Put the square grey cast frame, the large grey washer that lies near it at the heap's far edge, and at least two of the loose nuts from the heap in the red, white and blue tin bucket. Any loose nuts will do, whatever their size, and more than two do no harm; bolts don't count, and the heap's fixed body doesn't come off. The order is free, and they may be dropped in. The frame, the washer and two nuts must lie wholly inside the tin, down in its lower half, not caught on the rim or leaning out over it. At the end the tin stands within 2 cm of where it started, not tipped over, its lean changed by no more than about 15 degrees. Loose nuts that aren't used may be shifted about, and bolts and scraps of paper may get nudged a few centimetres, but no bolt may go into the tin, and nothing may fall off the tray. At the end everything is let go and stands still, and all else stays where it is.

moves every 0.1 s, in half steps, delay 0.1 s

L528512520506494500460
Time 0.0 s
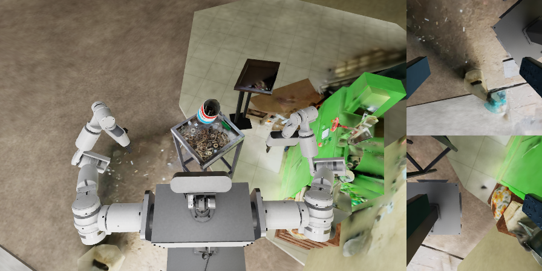C561 R597795384500600500600500504094e628755342 L387773381501600494578495437095e355736347

R499498504 L556524543511486497460
R500498506 L578534560518478495460e523504513
L592540571524472495467e532510513
L594540572527470495480
L595542573528466493493
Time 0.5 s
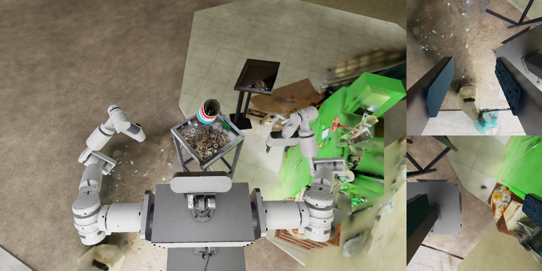C561 R597795384500600500600500504094e628755342 L405780395503599510589503454040e363739350

L597544572529464494500
L595544571531462496500
L595542571529462494500
L597544569529464494500
L598546568529466494500
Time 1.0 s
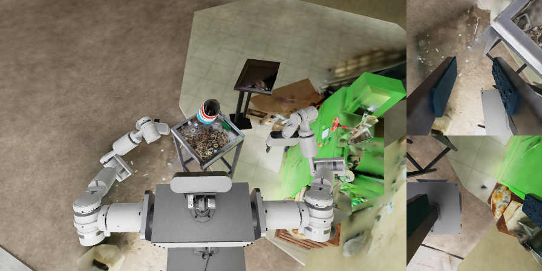C561 R597795384500600500600500504094e628755342 L430791415498592539600506492036e384750351

L598546565528468496500e617540479
L593544558524474497500e615528478
L590544550520478496500
L561534534513486498500
L539528517507492498500
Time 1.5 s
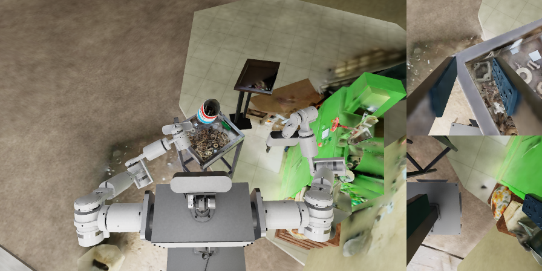C561 R597795384500600500600500504094e628755342 L454802431488581558598501520036e410756348

L517526508
L504524501
L500514500e508512488
L499508499e508510491
L501506499
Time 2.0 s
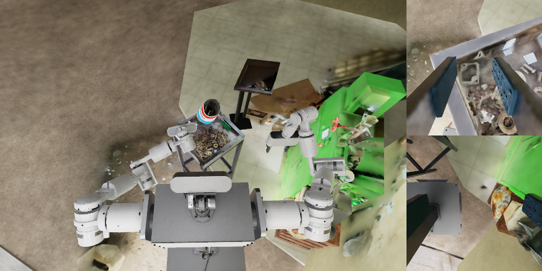C561 R597795384500600500600500504094e628755342 L457806433486579559597500524036e415757346

L501504499
L501504499
L500506500
L500506500
L501504499
L500504500
L500506500
L501504499
L501504499
L500506500
L499506499
L499504499
L500504500
L501504499
L501506499
L500506500
L500504500
L500504500
L500504500
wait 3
L503514511499500501481
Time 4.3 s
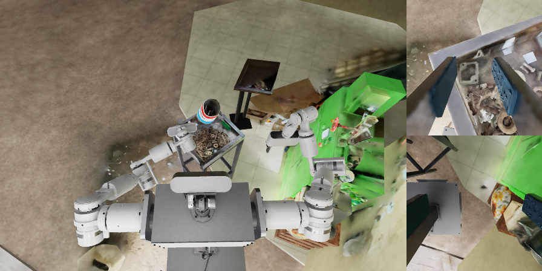C561 R597795384500600500600500504094e628755342 L458806433486580559597499523036e416757345

L507528525499498501481
L506530517500498500491
L505528507
L500524503
L500516500
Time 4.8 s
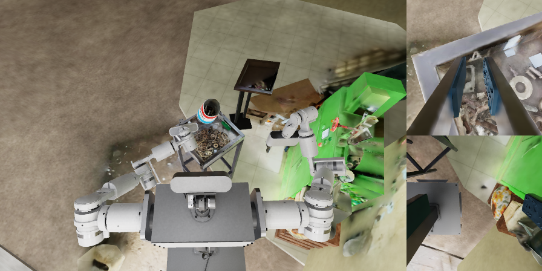C561 R597795384500600500600500504094e628755342 L458813436485580558597500524017e418755346

L500508500
hold
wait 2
L500502500
L501504499
L503504500
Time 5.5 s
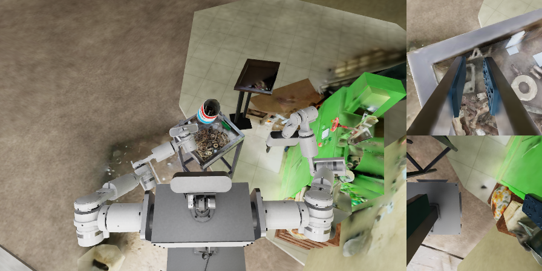C561 R597795384500600500600500504094e628755342 L458815436485580558597500524017e418756345

L501504501
L500504500
hold
L500504500
L500504500
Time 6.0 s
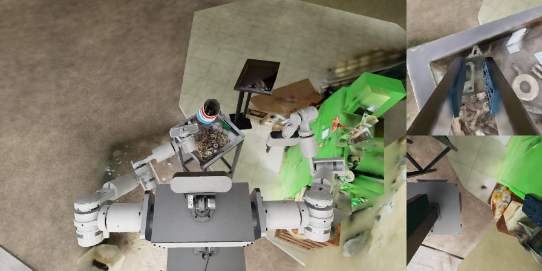C561 R597795384500600500600500504094e628755342 L459816436485580558597500524017e419756345

L500504500
L500504500
L501506499e508506491
L501504499e508506491
L503504500
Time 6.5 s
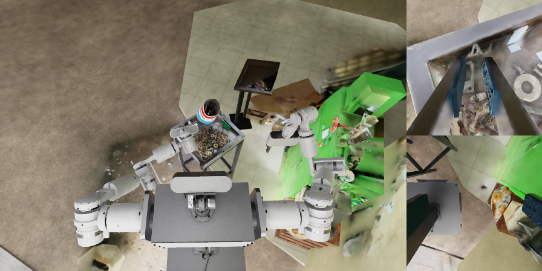C561 R597795384500600500600500504094e628755342 L459817436485580559597500524017e419757344

L500504500
L500504500
L500504500
L500504500
L500504500
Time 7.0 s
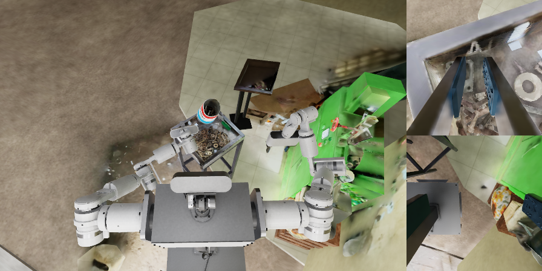C561 R597795384500600500600500504094e628755342 L459818436485580559597500524017e420757344

L500506500
L500504500
L500500500
hold
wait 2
L500500500500500500483
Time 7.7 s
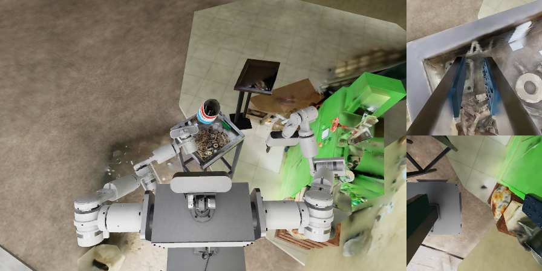C561 R597795384500600500600500504094e628755342 L459819437485579559597500524017e420757344

L500502500500500500483
L500500500500500500494
hold
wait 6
L500502500500500500514
L500500500500500500510
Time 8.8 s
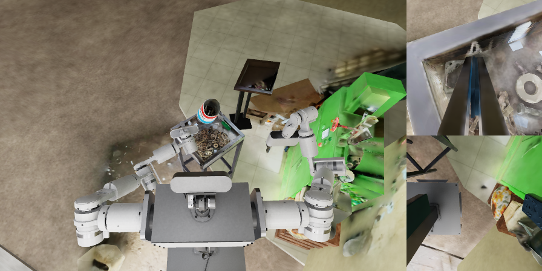C561 R597795384500600500600500504094e628755342 L459819437485579559597500524003e420757344

hold
hold
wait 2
L506504503
L512504505
L510500507
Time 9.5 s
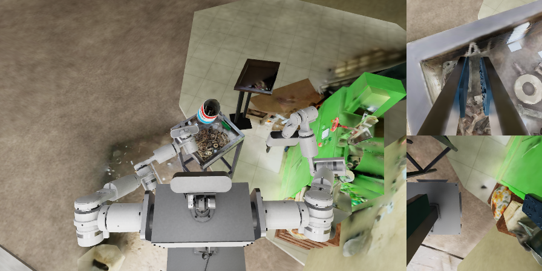C561 R597795384500600500600500504094e628755342 L459819437485579559597501524011e421757344

L509500505
L510500504
L509500502
L507500504
L506500503
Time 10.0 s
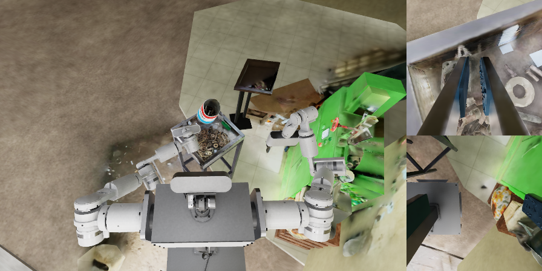C561 R597795384500600500600500504094e628755342 L462819438485579559597501524011e424754345

L504500501
L504500501
L506500503
L504500504
L504500504
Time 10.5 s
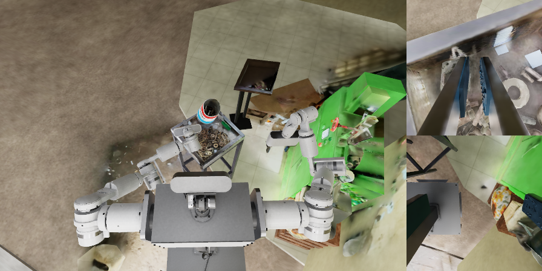C561 R597795384500600500600500504094e628755342 L463819439485579559597501524011e425753345

L504500501
L504500501
hold
L504500501
L504500501
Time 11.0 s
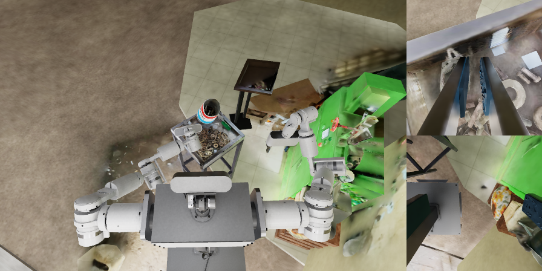C561 R597795384500600500600500504094e628755342 L464819440485579559597501524011e426751345

L503500503
L506500503
L506500503
L503500503
hold
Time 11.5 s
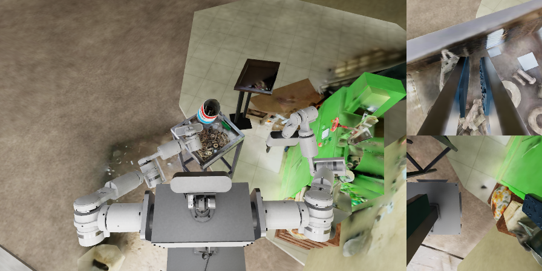C561 R597795384500600500600500504094e628755342 L465819440485579559597500524011e427749347

hold
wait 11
L501486499
L501472499
L485476487487502496531
L473486473474502493531
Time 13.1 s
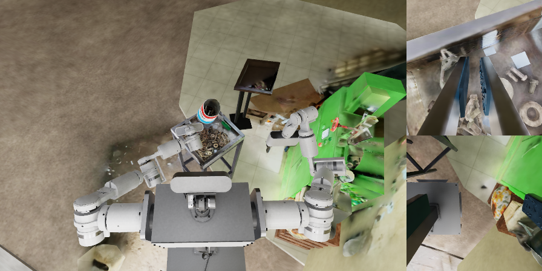C561 R597795384500600500600500504094e628755342 L466816439486581557597500523016e426748347

L478504483480500495520
L491518492489500498507
L496518496
L499512499
L500506500
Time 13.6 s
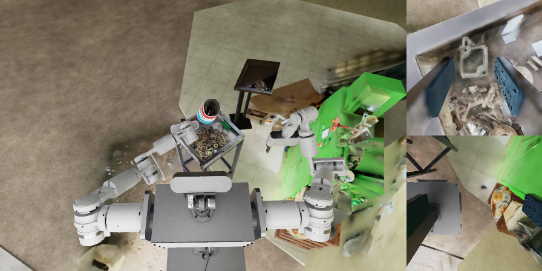C561 R597795384500600500600500504094e628755342 L461818436489588546597500523041e423747350

hold
hold
hold
L499502501
L499504501
L500504500
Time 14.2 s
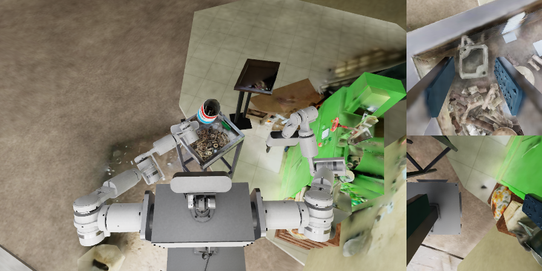C561 R597795384500600500600500504094e628755342 L461819436489588546597500523041e423747350

L500504500
L499504501
L499504501
L500504500
L500504500
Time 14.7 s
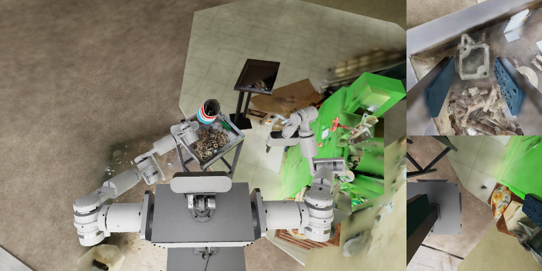C561 R597795384500600500600500504094e628755342 L461820436489588546597500523041e423747349

L499504501
L499504501
hold
L500502500
L500504500
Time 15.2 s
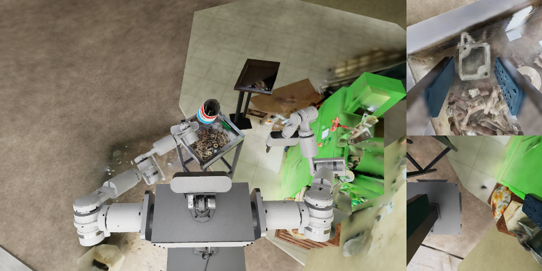C561 R597795384500600500600500504094e628755342 L461821436489588546597500523041e423747349

L500506500
L500500500
L500500500
hold
L499500499
hold
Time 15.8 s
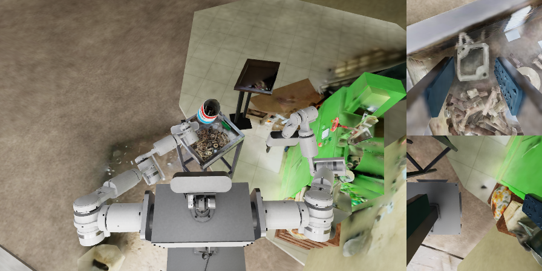C561 R597795384500600500600500504094e628755342 L461821436489588546597500523041e423747349

L500500500500500500475
L500500500500500500475
L500500500500500500486
L500500500500500500486
L500500500500500500486
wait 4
L501472493
L502444489
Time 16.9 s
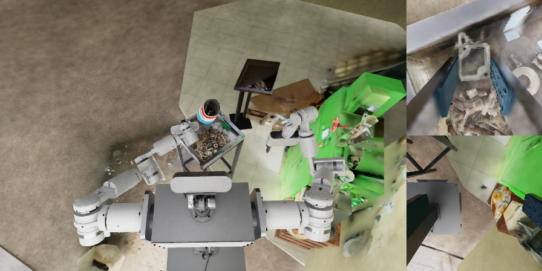C561 R597795384500600500600500504094e628755342 L462821435489588546597500523031e423748349

L508410485507508501490
L515382484514518499490
L529378494520524499490
L541380505524526500490
L559390519525530499490
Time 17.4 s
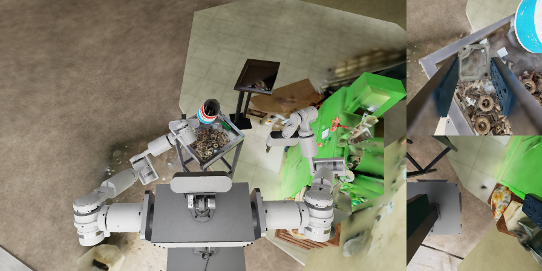C561 R597795384500600500600500504094e628755342 L467793432497582557600497509031e417749351

L571396532527532497490
L583414543527530497490
L593426550527530497490
L600462553524526497490
L605494557521524500490e552484491
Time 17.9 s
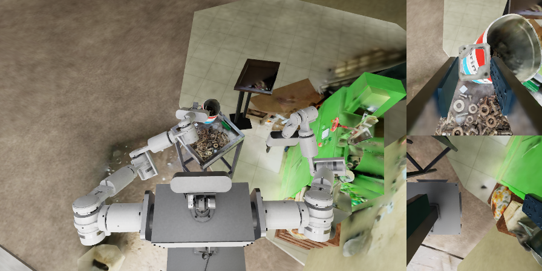C561 R597795384500600500600500504094e628755342 L489770443518565574598497479031e418742354

L577518538516518501490e543500485
L548532519510510498490
L519522509
L504504501
hold
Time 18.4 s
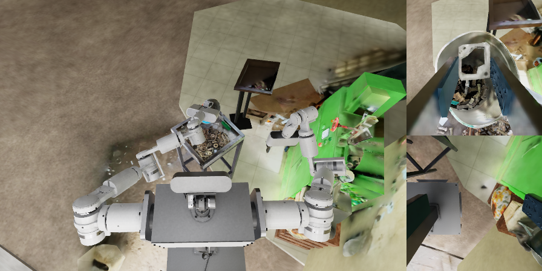C561 R597795384500600500600500504094e628755342 L503775451526558577595500468031e426742351

hold
hold
L500500500500500500514
L500500500500500500512
L500500500500500500507
hold
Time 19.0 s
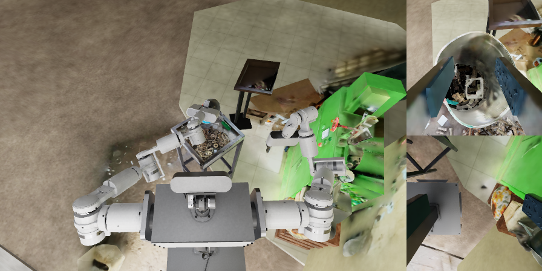C561 R597795384500600500600500504094e628755342 L503774451526558577595500468042e426742351

hold
hold
L470486486494496500500
L441472470490492502500
L413500459483486504500
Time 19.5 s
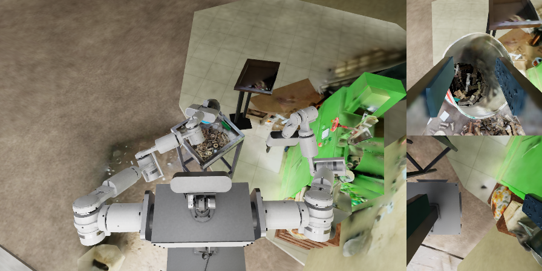C561 R597795384500600500600500504094e628755342 L500771448525559577595499469042e424743352

L394528450478480504500
L406566455475478504500
L425596464472478504500
L451616474472478504500
L472626486475480504500
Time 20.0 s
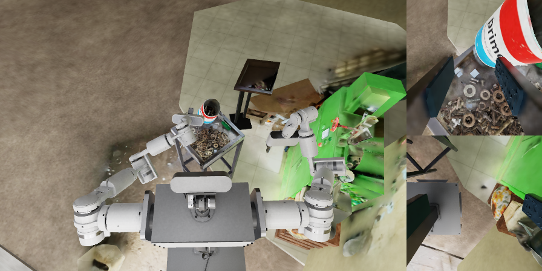C561 R597795384500600500600500504094e628755342 L476786438509576565599499489042e417748351

L494620495479484502500
L509610502482486502500
L510580501489492501500
L507550501497496500500
L501534501
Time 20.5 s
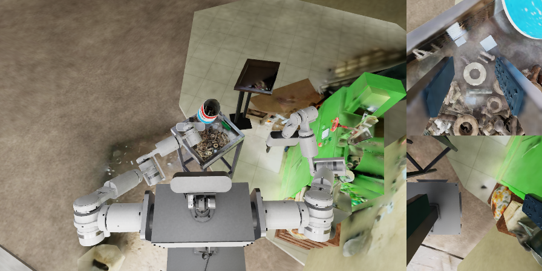C561 R597795384500600500600500504094e628755342 L475815437499586552600500502042e425747348

L500522500
L501510499
hold
hold
hold
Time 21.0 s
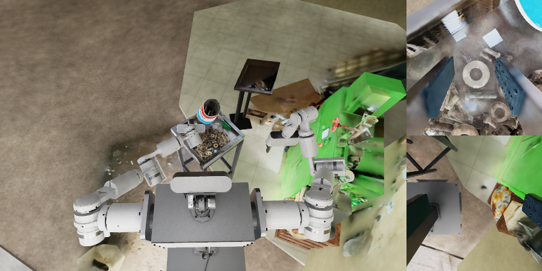C561 R597795384500600500600500504094e628755342 L475819437499586552600500503042e426747348

L500502500
L500504500
L500504500
L500504500
L500504500
L500504500
L500506500
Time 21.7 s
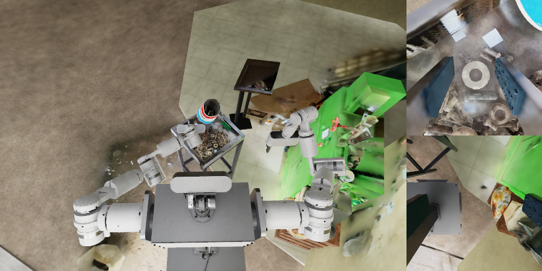C561 R597795384500600500600500504094e628755342 L475819437499585552600500503042e427747348

L501504499
L500502500
L500504500
L500506500
L500504500
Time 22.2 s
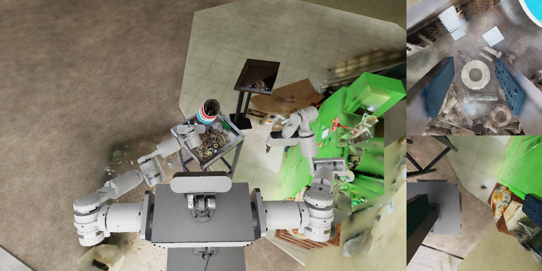C561 R597795384500600500600500504094e628755342 L475821437499585552600500503042e427747348

L500504500
L500504500
L500504500
L500500500
L500500500
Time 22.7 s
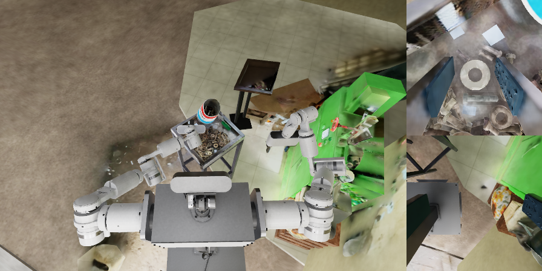C561 R597795384500600500600500504094e628755342 L475821437499585552600500502042e427747348

hold
hold
L500500500500500500475
L500500500500500500475
L500500500500500500486
L500500500500500500488
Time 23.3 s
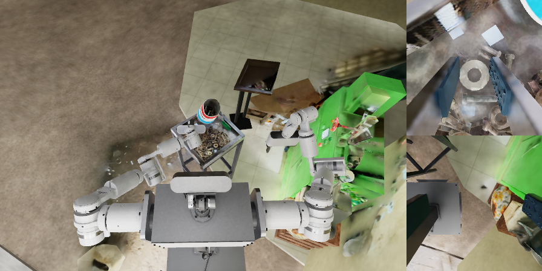C561 R597795384500600500600500504094e628755342 L475821437499585552600500502030e427747348

L500502500500500500488
L500500500500500500488
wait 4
L499476504
L500452508
L502414515506506500490
L501386520511514497490
L502380518515518498490
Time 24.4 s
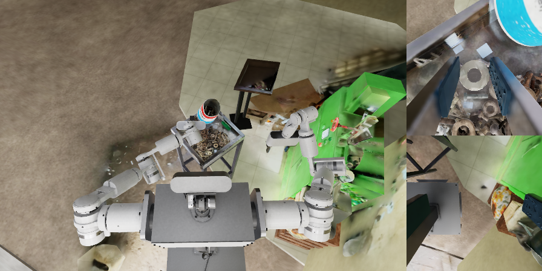C561 R597795384500600500600500504094e628755342 L476808439502584554600499498030e424745350

L506380517518520498490
L518382516520522496490
L526384516521524495490
L553400522521526495490
L576418529520524496490
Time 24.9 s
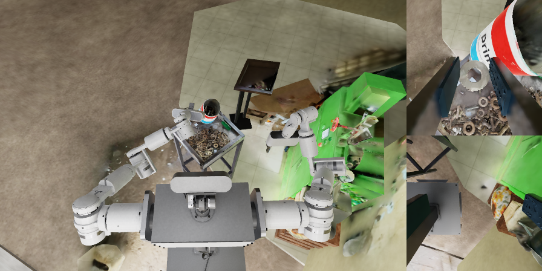C561 R597795384500600500600500504094e628755342 L482776444517573566597498477030e415742355

L591468537517520496490e544480497
L597512542517518496490
L575526531511514497490
L551524522507510498490
L523514510
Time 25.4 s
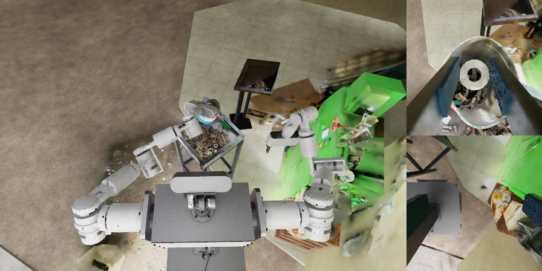C561 R597795384500600500600500504094e628755342 L503773453531562572592499461030e424737354

L506500500
L499500501
hold
hold
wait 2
L500500500499500501514
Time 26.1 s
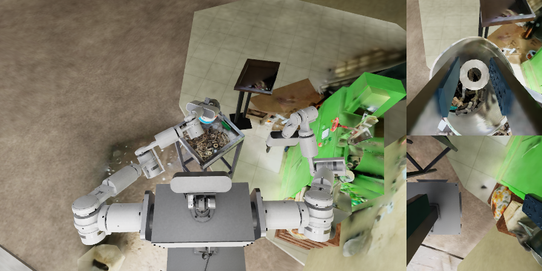C561 R597795384500600500600500504094e628755342 L505774453532562572591499459030e426736354

L500500500500500500511
L501498499500500500505
L501498499
hold
hold
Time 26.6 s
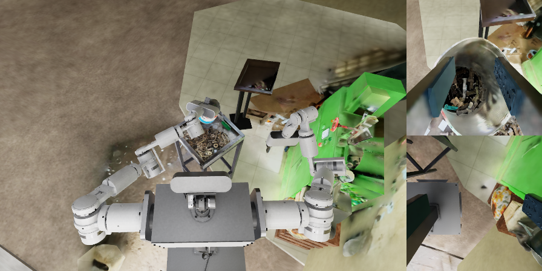C561 R597795384500600500600500504094e628755342 L505774454532562572591500459040e425736354

L488486475497500500500
L476470449494498503500
L460498425486498506500
L451530409482500508500
L457572423479498511500
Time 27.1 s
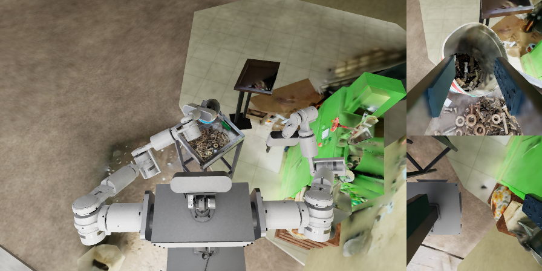C561 R597795384500600500600500504094e628755342 L499771441530568567592500460040e421740354

L468602441478498510500
L480614460478500510500
L486620477478498510500e519530476
L498610493483498506500e530518479
L509598502486500503500
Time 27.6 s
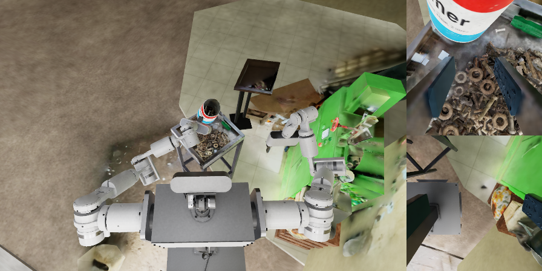C561 R597795384500600500600500504094e628755342 L492800429522582553592501461040e419749350

L507570507490500502500
L507544507496500502500
L504528504
L500520500
L500510500
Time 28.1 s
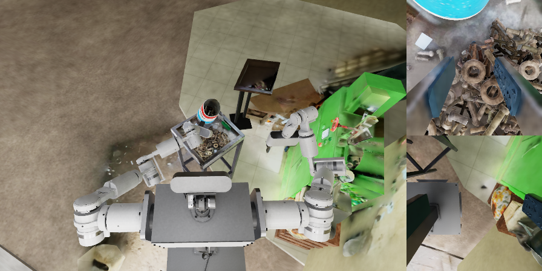C561 R597795384500600500600500504094e628755342 L493815430520586548592500461040e425749348

hold
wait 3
L500502500
L500504500
L499504501
hold
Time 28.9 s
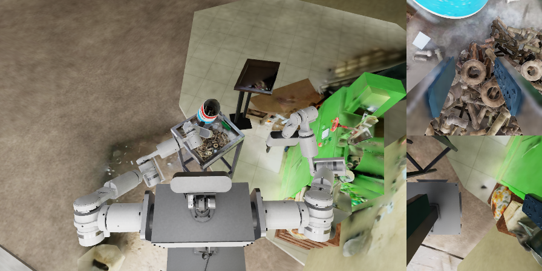C561 R597795384500600500600500504094e628755342 L493816430520586548592500461040e425749348

L500504500
L499504501
L499504501
L500504500
L500504500
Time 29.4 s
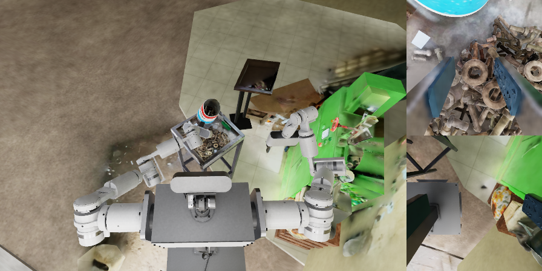C561 R597795384500600500600500504094e628755342 L493817431520586548592500461040e425749348

L500504500
L500506500
hold
L500502500
L500504500
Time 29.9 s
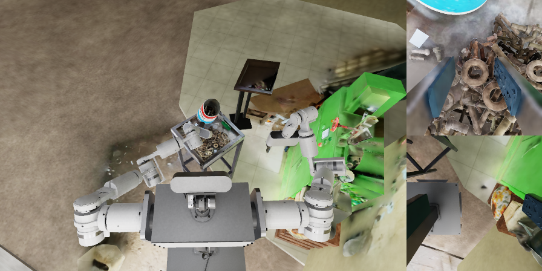C561 R597795384500600500600500504094e628755342 L493818431520586548592500461040e425749347

L500504500
L500500500
hold
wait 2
L500502500500500500474
L500502500500500500474
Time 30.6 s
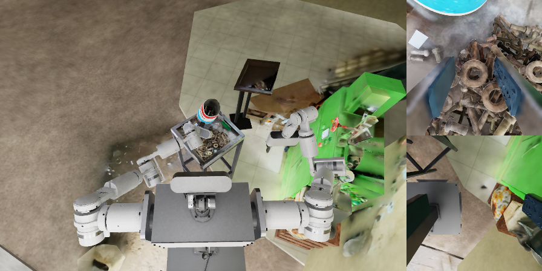C561 R597795384500600500600500504094e628755342 L493818431520585548592500461035e425749347

L500500500500500500485
L500500500500500500489
L500500500500500500489
L500500500500500500489
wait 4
L498472493
L494444486
L492408488506504497490
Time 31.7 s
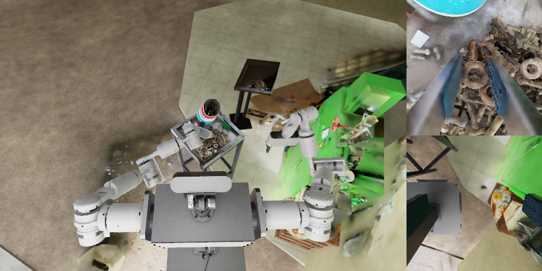C561 R597795384500600500600500504094e628755342 L493815429520586548592500461026e424749348

L495378490511508494490
L500370506514510494490
L505370518515512492490
L517378540515512492490
L527388560515512492490
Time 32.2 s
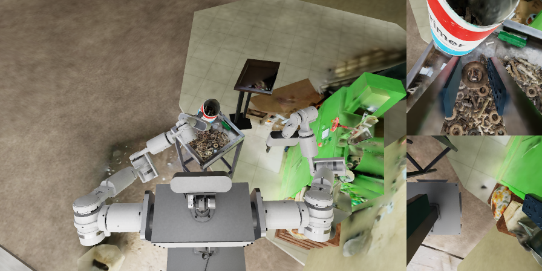C561 R597795384500600500600500504094e628755342 L494782431530578555588500453026e417745352

L539432585514512491490
L547476605512510492490
L538504580508506494490
L526518551506504497490
L512512525e513474504
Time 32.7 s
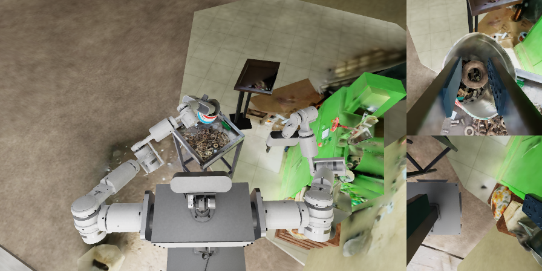C561 R597795384500600500600500504094e628755342 L503772453539570560583500445026e423730357

L504502504
hold
hold
hold
L500500500500500500515
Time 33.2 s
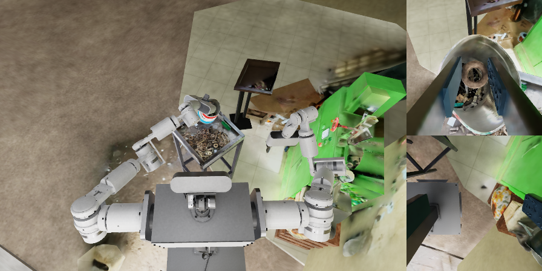C561 R597795384500600500600500504094e628755342 L504774454540570559583500444026e425727357

L500500500500500500515
L500500500500500500509
hold
hold
hold
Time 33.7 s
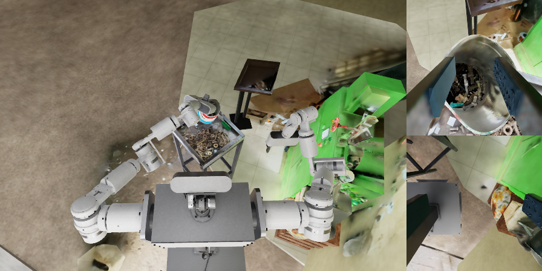C561 R597795384500600500600500504094e628755342 L504774454540570559583500444040e425727357

L493490469496500502500
L484482437493500505500
L476504410489502509500
L470526394485502511500
L473564411481500512500
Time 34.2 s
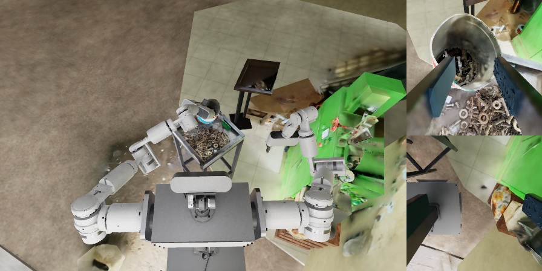C561 R597795384500600500600500504094e628755342 L501772439537575555583500444040e419733357

L478596429479500514500
L488612448479502514500
L493620466481502512500
L493610480485500511500
L499600489488500510500
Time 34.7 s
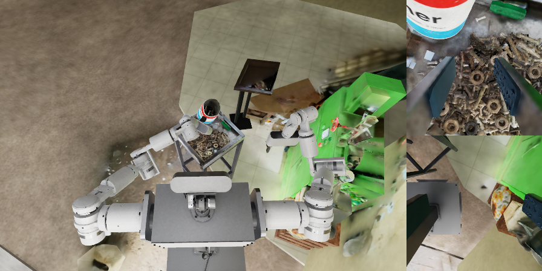C561 R597795384500600500600500504094e628755342 L496799424527588540583500444040e420742353

L503574494492500506500
L503548497e521512486
L501532499e512514487
L501522499
L500510500
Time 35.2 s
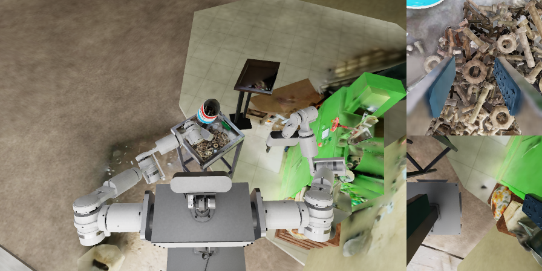C561 R597795384500600500600500504094e628755342 L496815423524591535582500443040e425745350

hold
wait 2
L500502500
L500504500
L500504500
L500504500
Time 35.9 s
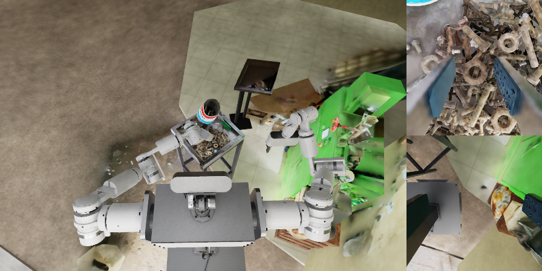C561 R597795384500600500600500504094e628755342 L496816423524590535582500443040e425745350

L500504500
L500504500
L500504500
L500504500
L500504500
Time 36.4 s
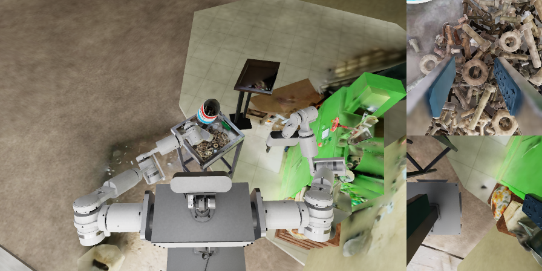C561 R597795384500600500600500504094e628755342 L496817423524590535582500443040e425745350

L500504500
L501504499
L499504499
L500504500
L500504500
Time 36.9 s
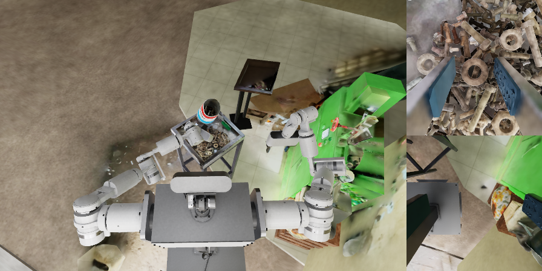C561 R597795384500600500600500504094e628755342 L496818423524591535582500443040e425746349

L500504500
L500500500
L500500500
hold
hold
L500500500500500500474
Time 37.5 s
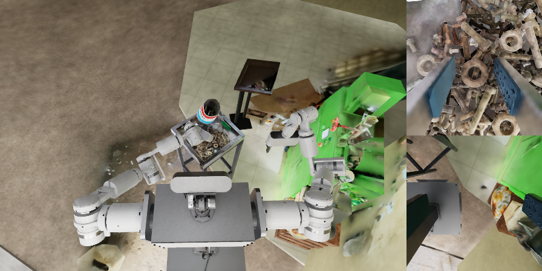C561 R597795384500600500600500504094e628755342 L496818423524590535582500443040e426746349

L500500500500500500474
L500500500500500500485
L500500500500500500489
L500502500500500500489
L500500500500500500489
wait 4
L497472494
L494444492
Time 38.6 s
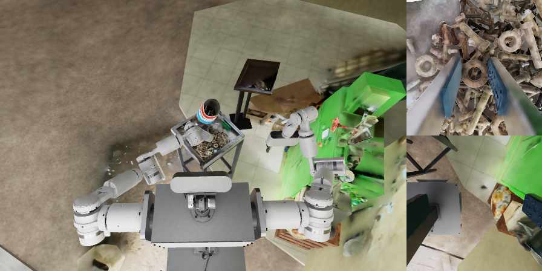C561 R597795384500600500600500504094e628755342 L496817423524590535582500443026e425745350

L496408502508500494490
L501378511515500489490
L503374527518498489490
L507374539519498488490
L514384556519500488490
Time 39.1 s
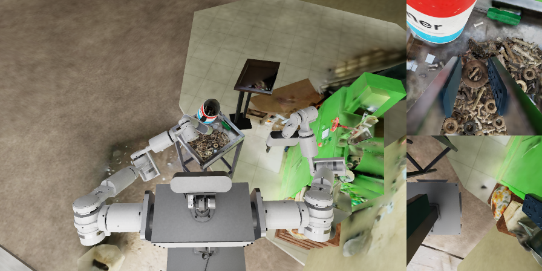C561 R597795384500600500600500504094e628755342 L497790425531584545582500443026e419743353

L519394571519500488490
L526432594518498486490
L530470609516498488490
L524500584512500492490
L518514557508500494490
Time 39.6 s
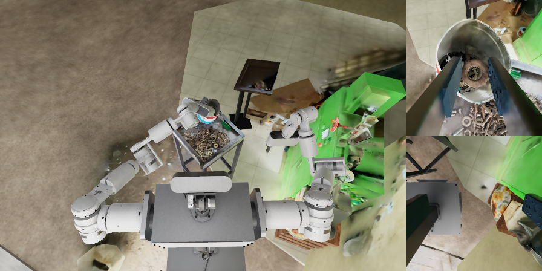C561 R597795384500600500600500504094e628755342 L502772449539572558583500444026e422731357

L510512528e511476502
L504502504e499486504
hold
hold
hold
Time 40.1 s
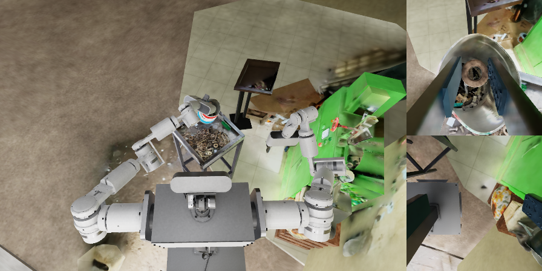C561 R597795384500600500600500504094e628755342 L504774454540570560583500444026e425727357

hold
L500498500500500500525
L500500500500500500525
L500500500500500500516
hold
hold
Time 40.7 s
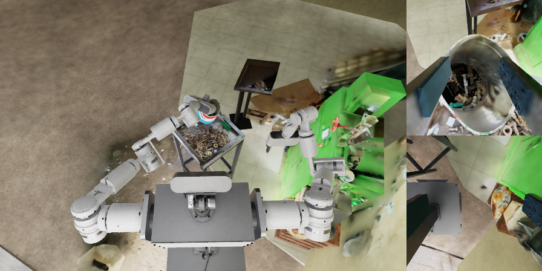C561 R597795384500600500600500504094e628755342 L504774454540570560583500444050e424727357

hold
hold
L484478491494502503500
L468452482490502508500
L436446463486502509500
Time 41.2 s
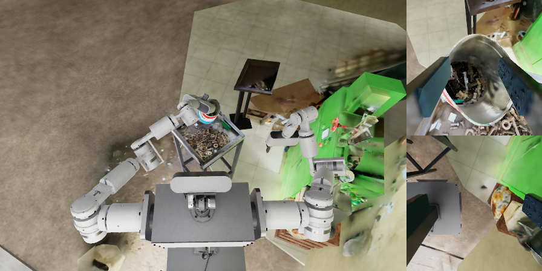C561 R597795384500600500600500504094e628755342 L502770452539572557583500444050e422726358

L411448446482502511500
L416470453485502511500
L436488463489502509500
L465498482493500505500
L491500498
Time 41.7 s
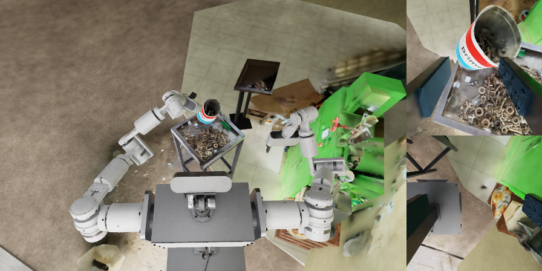C561 R597795384500600500600500504094e628755342 L483762442533582547582500443050e410723362

hold
hold
hold
hold
hold
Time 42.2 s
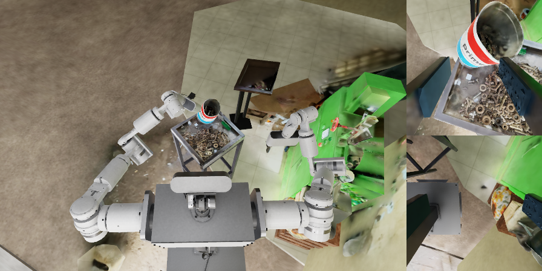C561 R597795384500600500600500504094e628755342 L483762441533582547582500443050e410723362

hold
hold
hold
hold
hold
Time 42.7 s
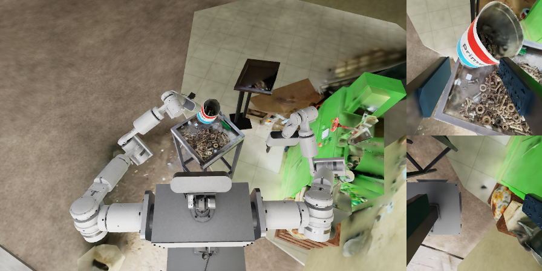C561 R597795384500600500600500504094e628755342 L483762441533582547582500443050e410723362

hold
hold
hold
hold
hold
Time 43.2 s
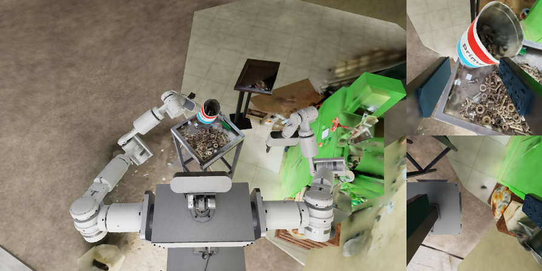C561 R597795384500600500600500504094e628755342 L483762441533582547582500443050e410723362

done
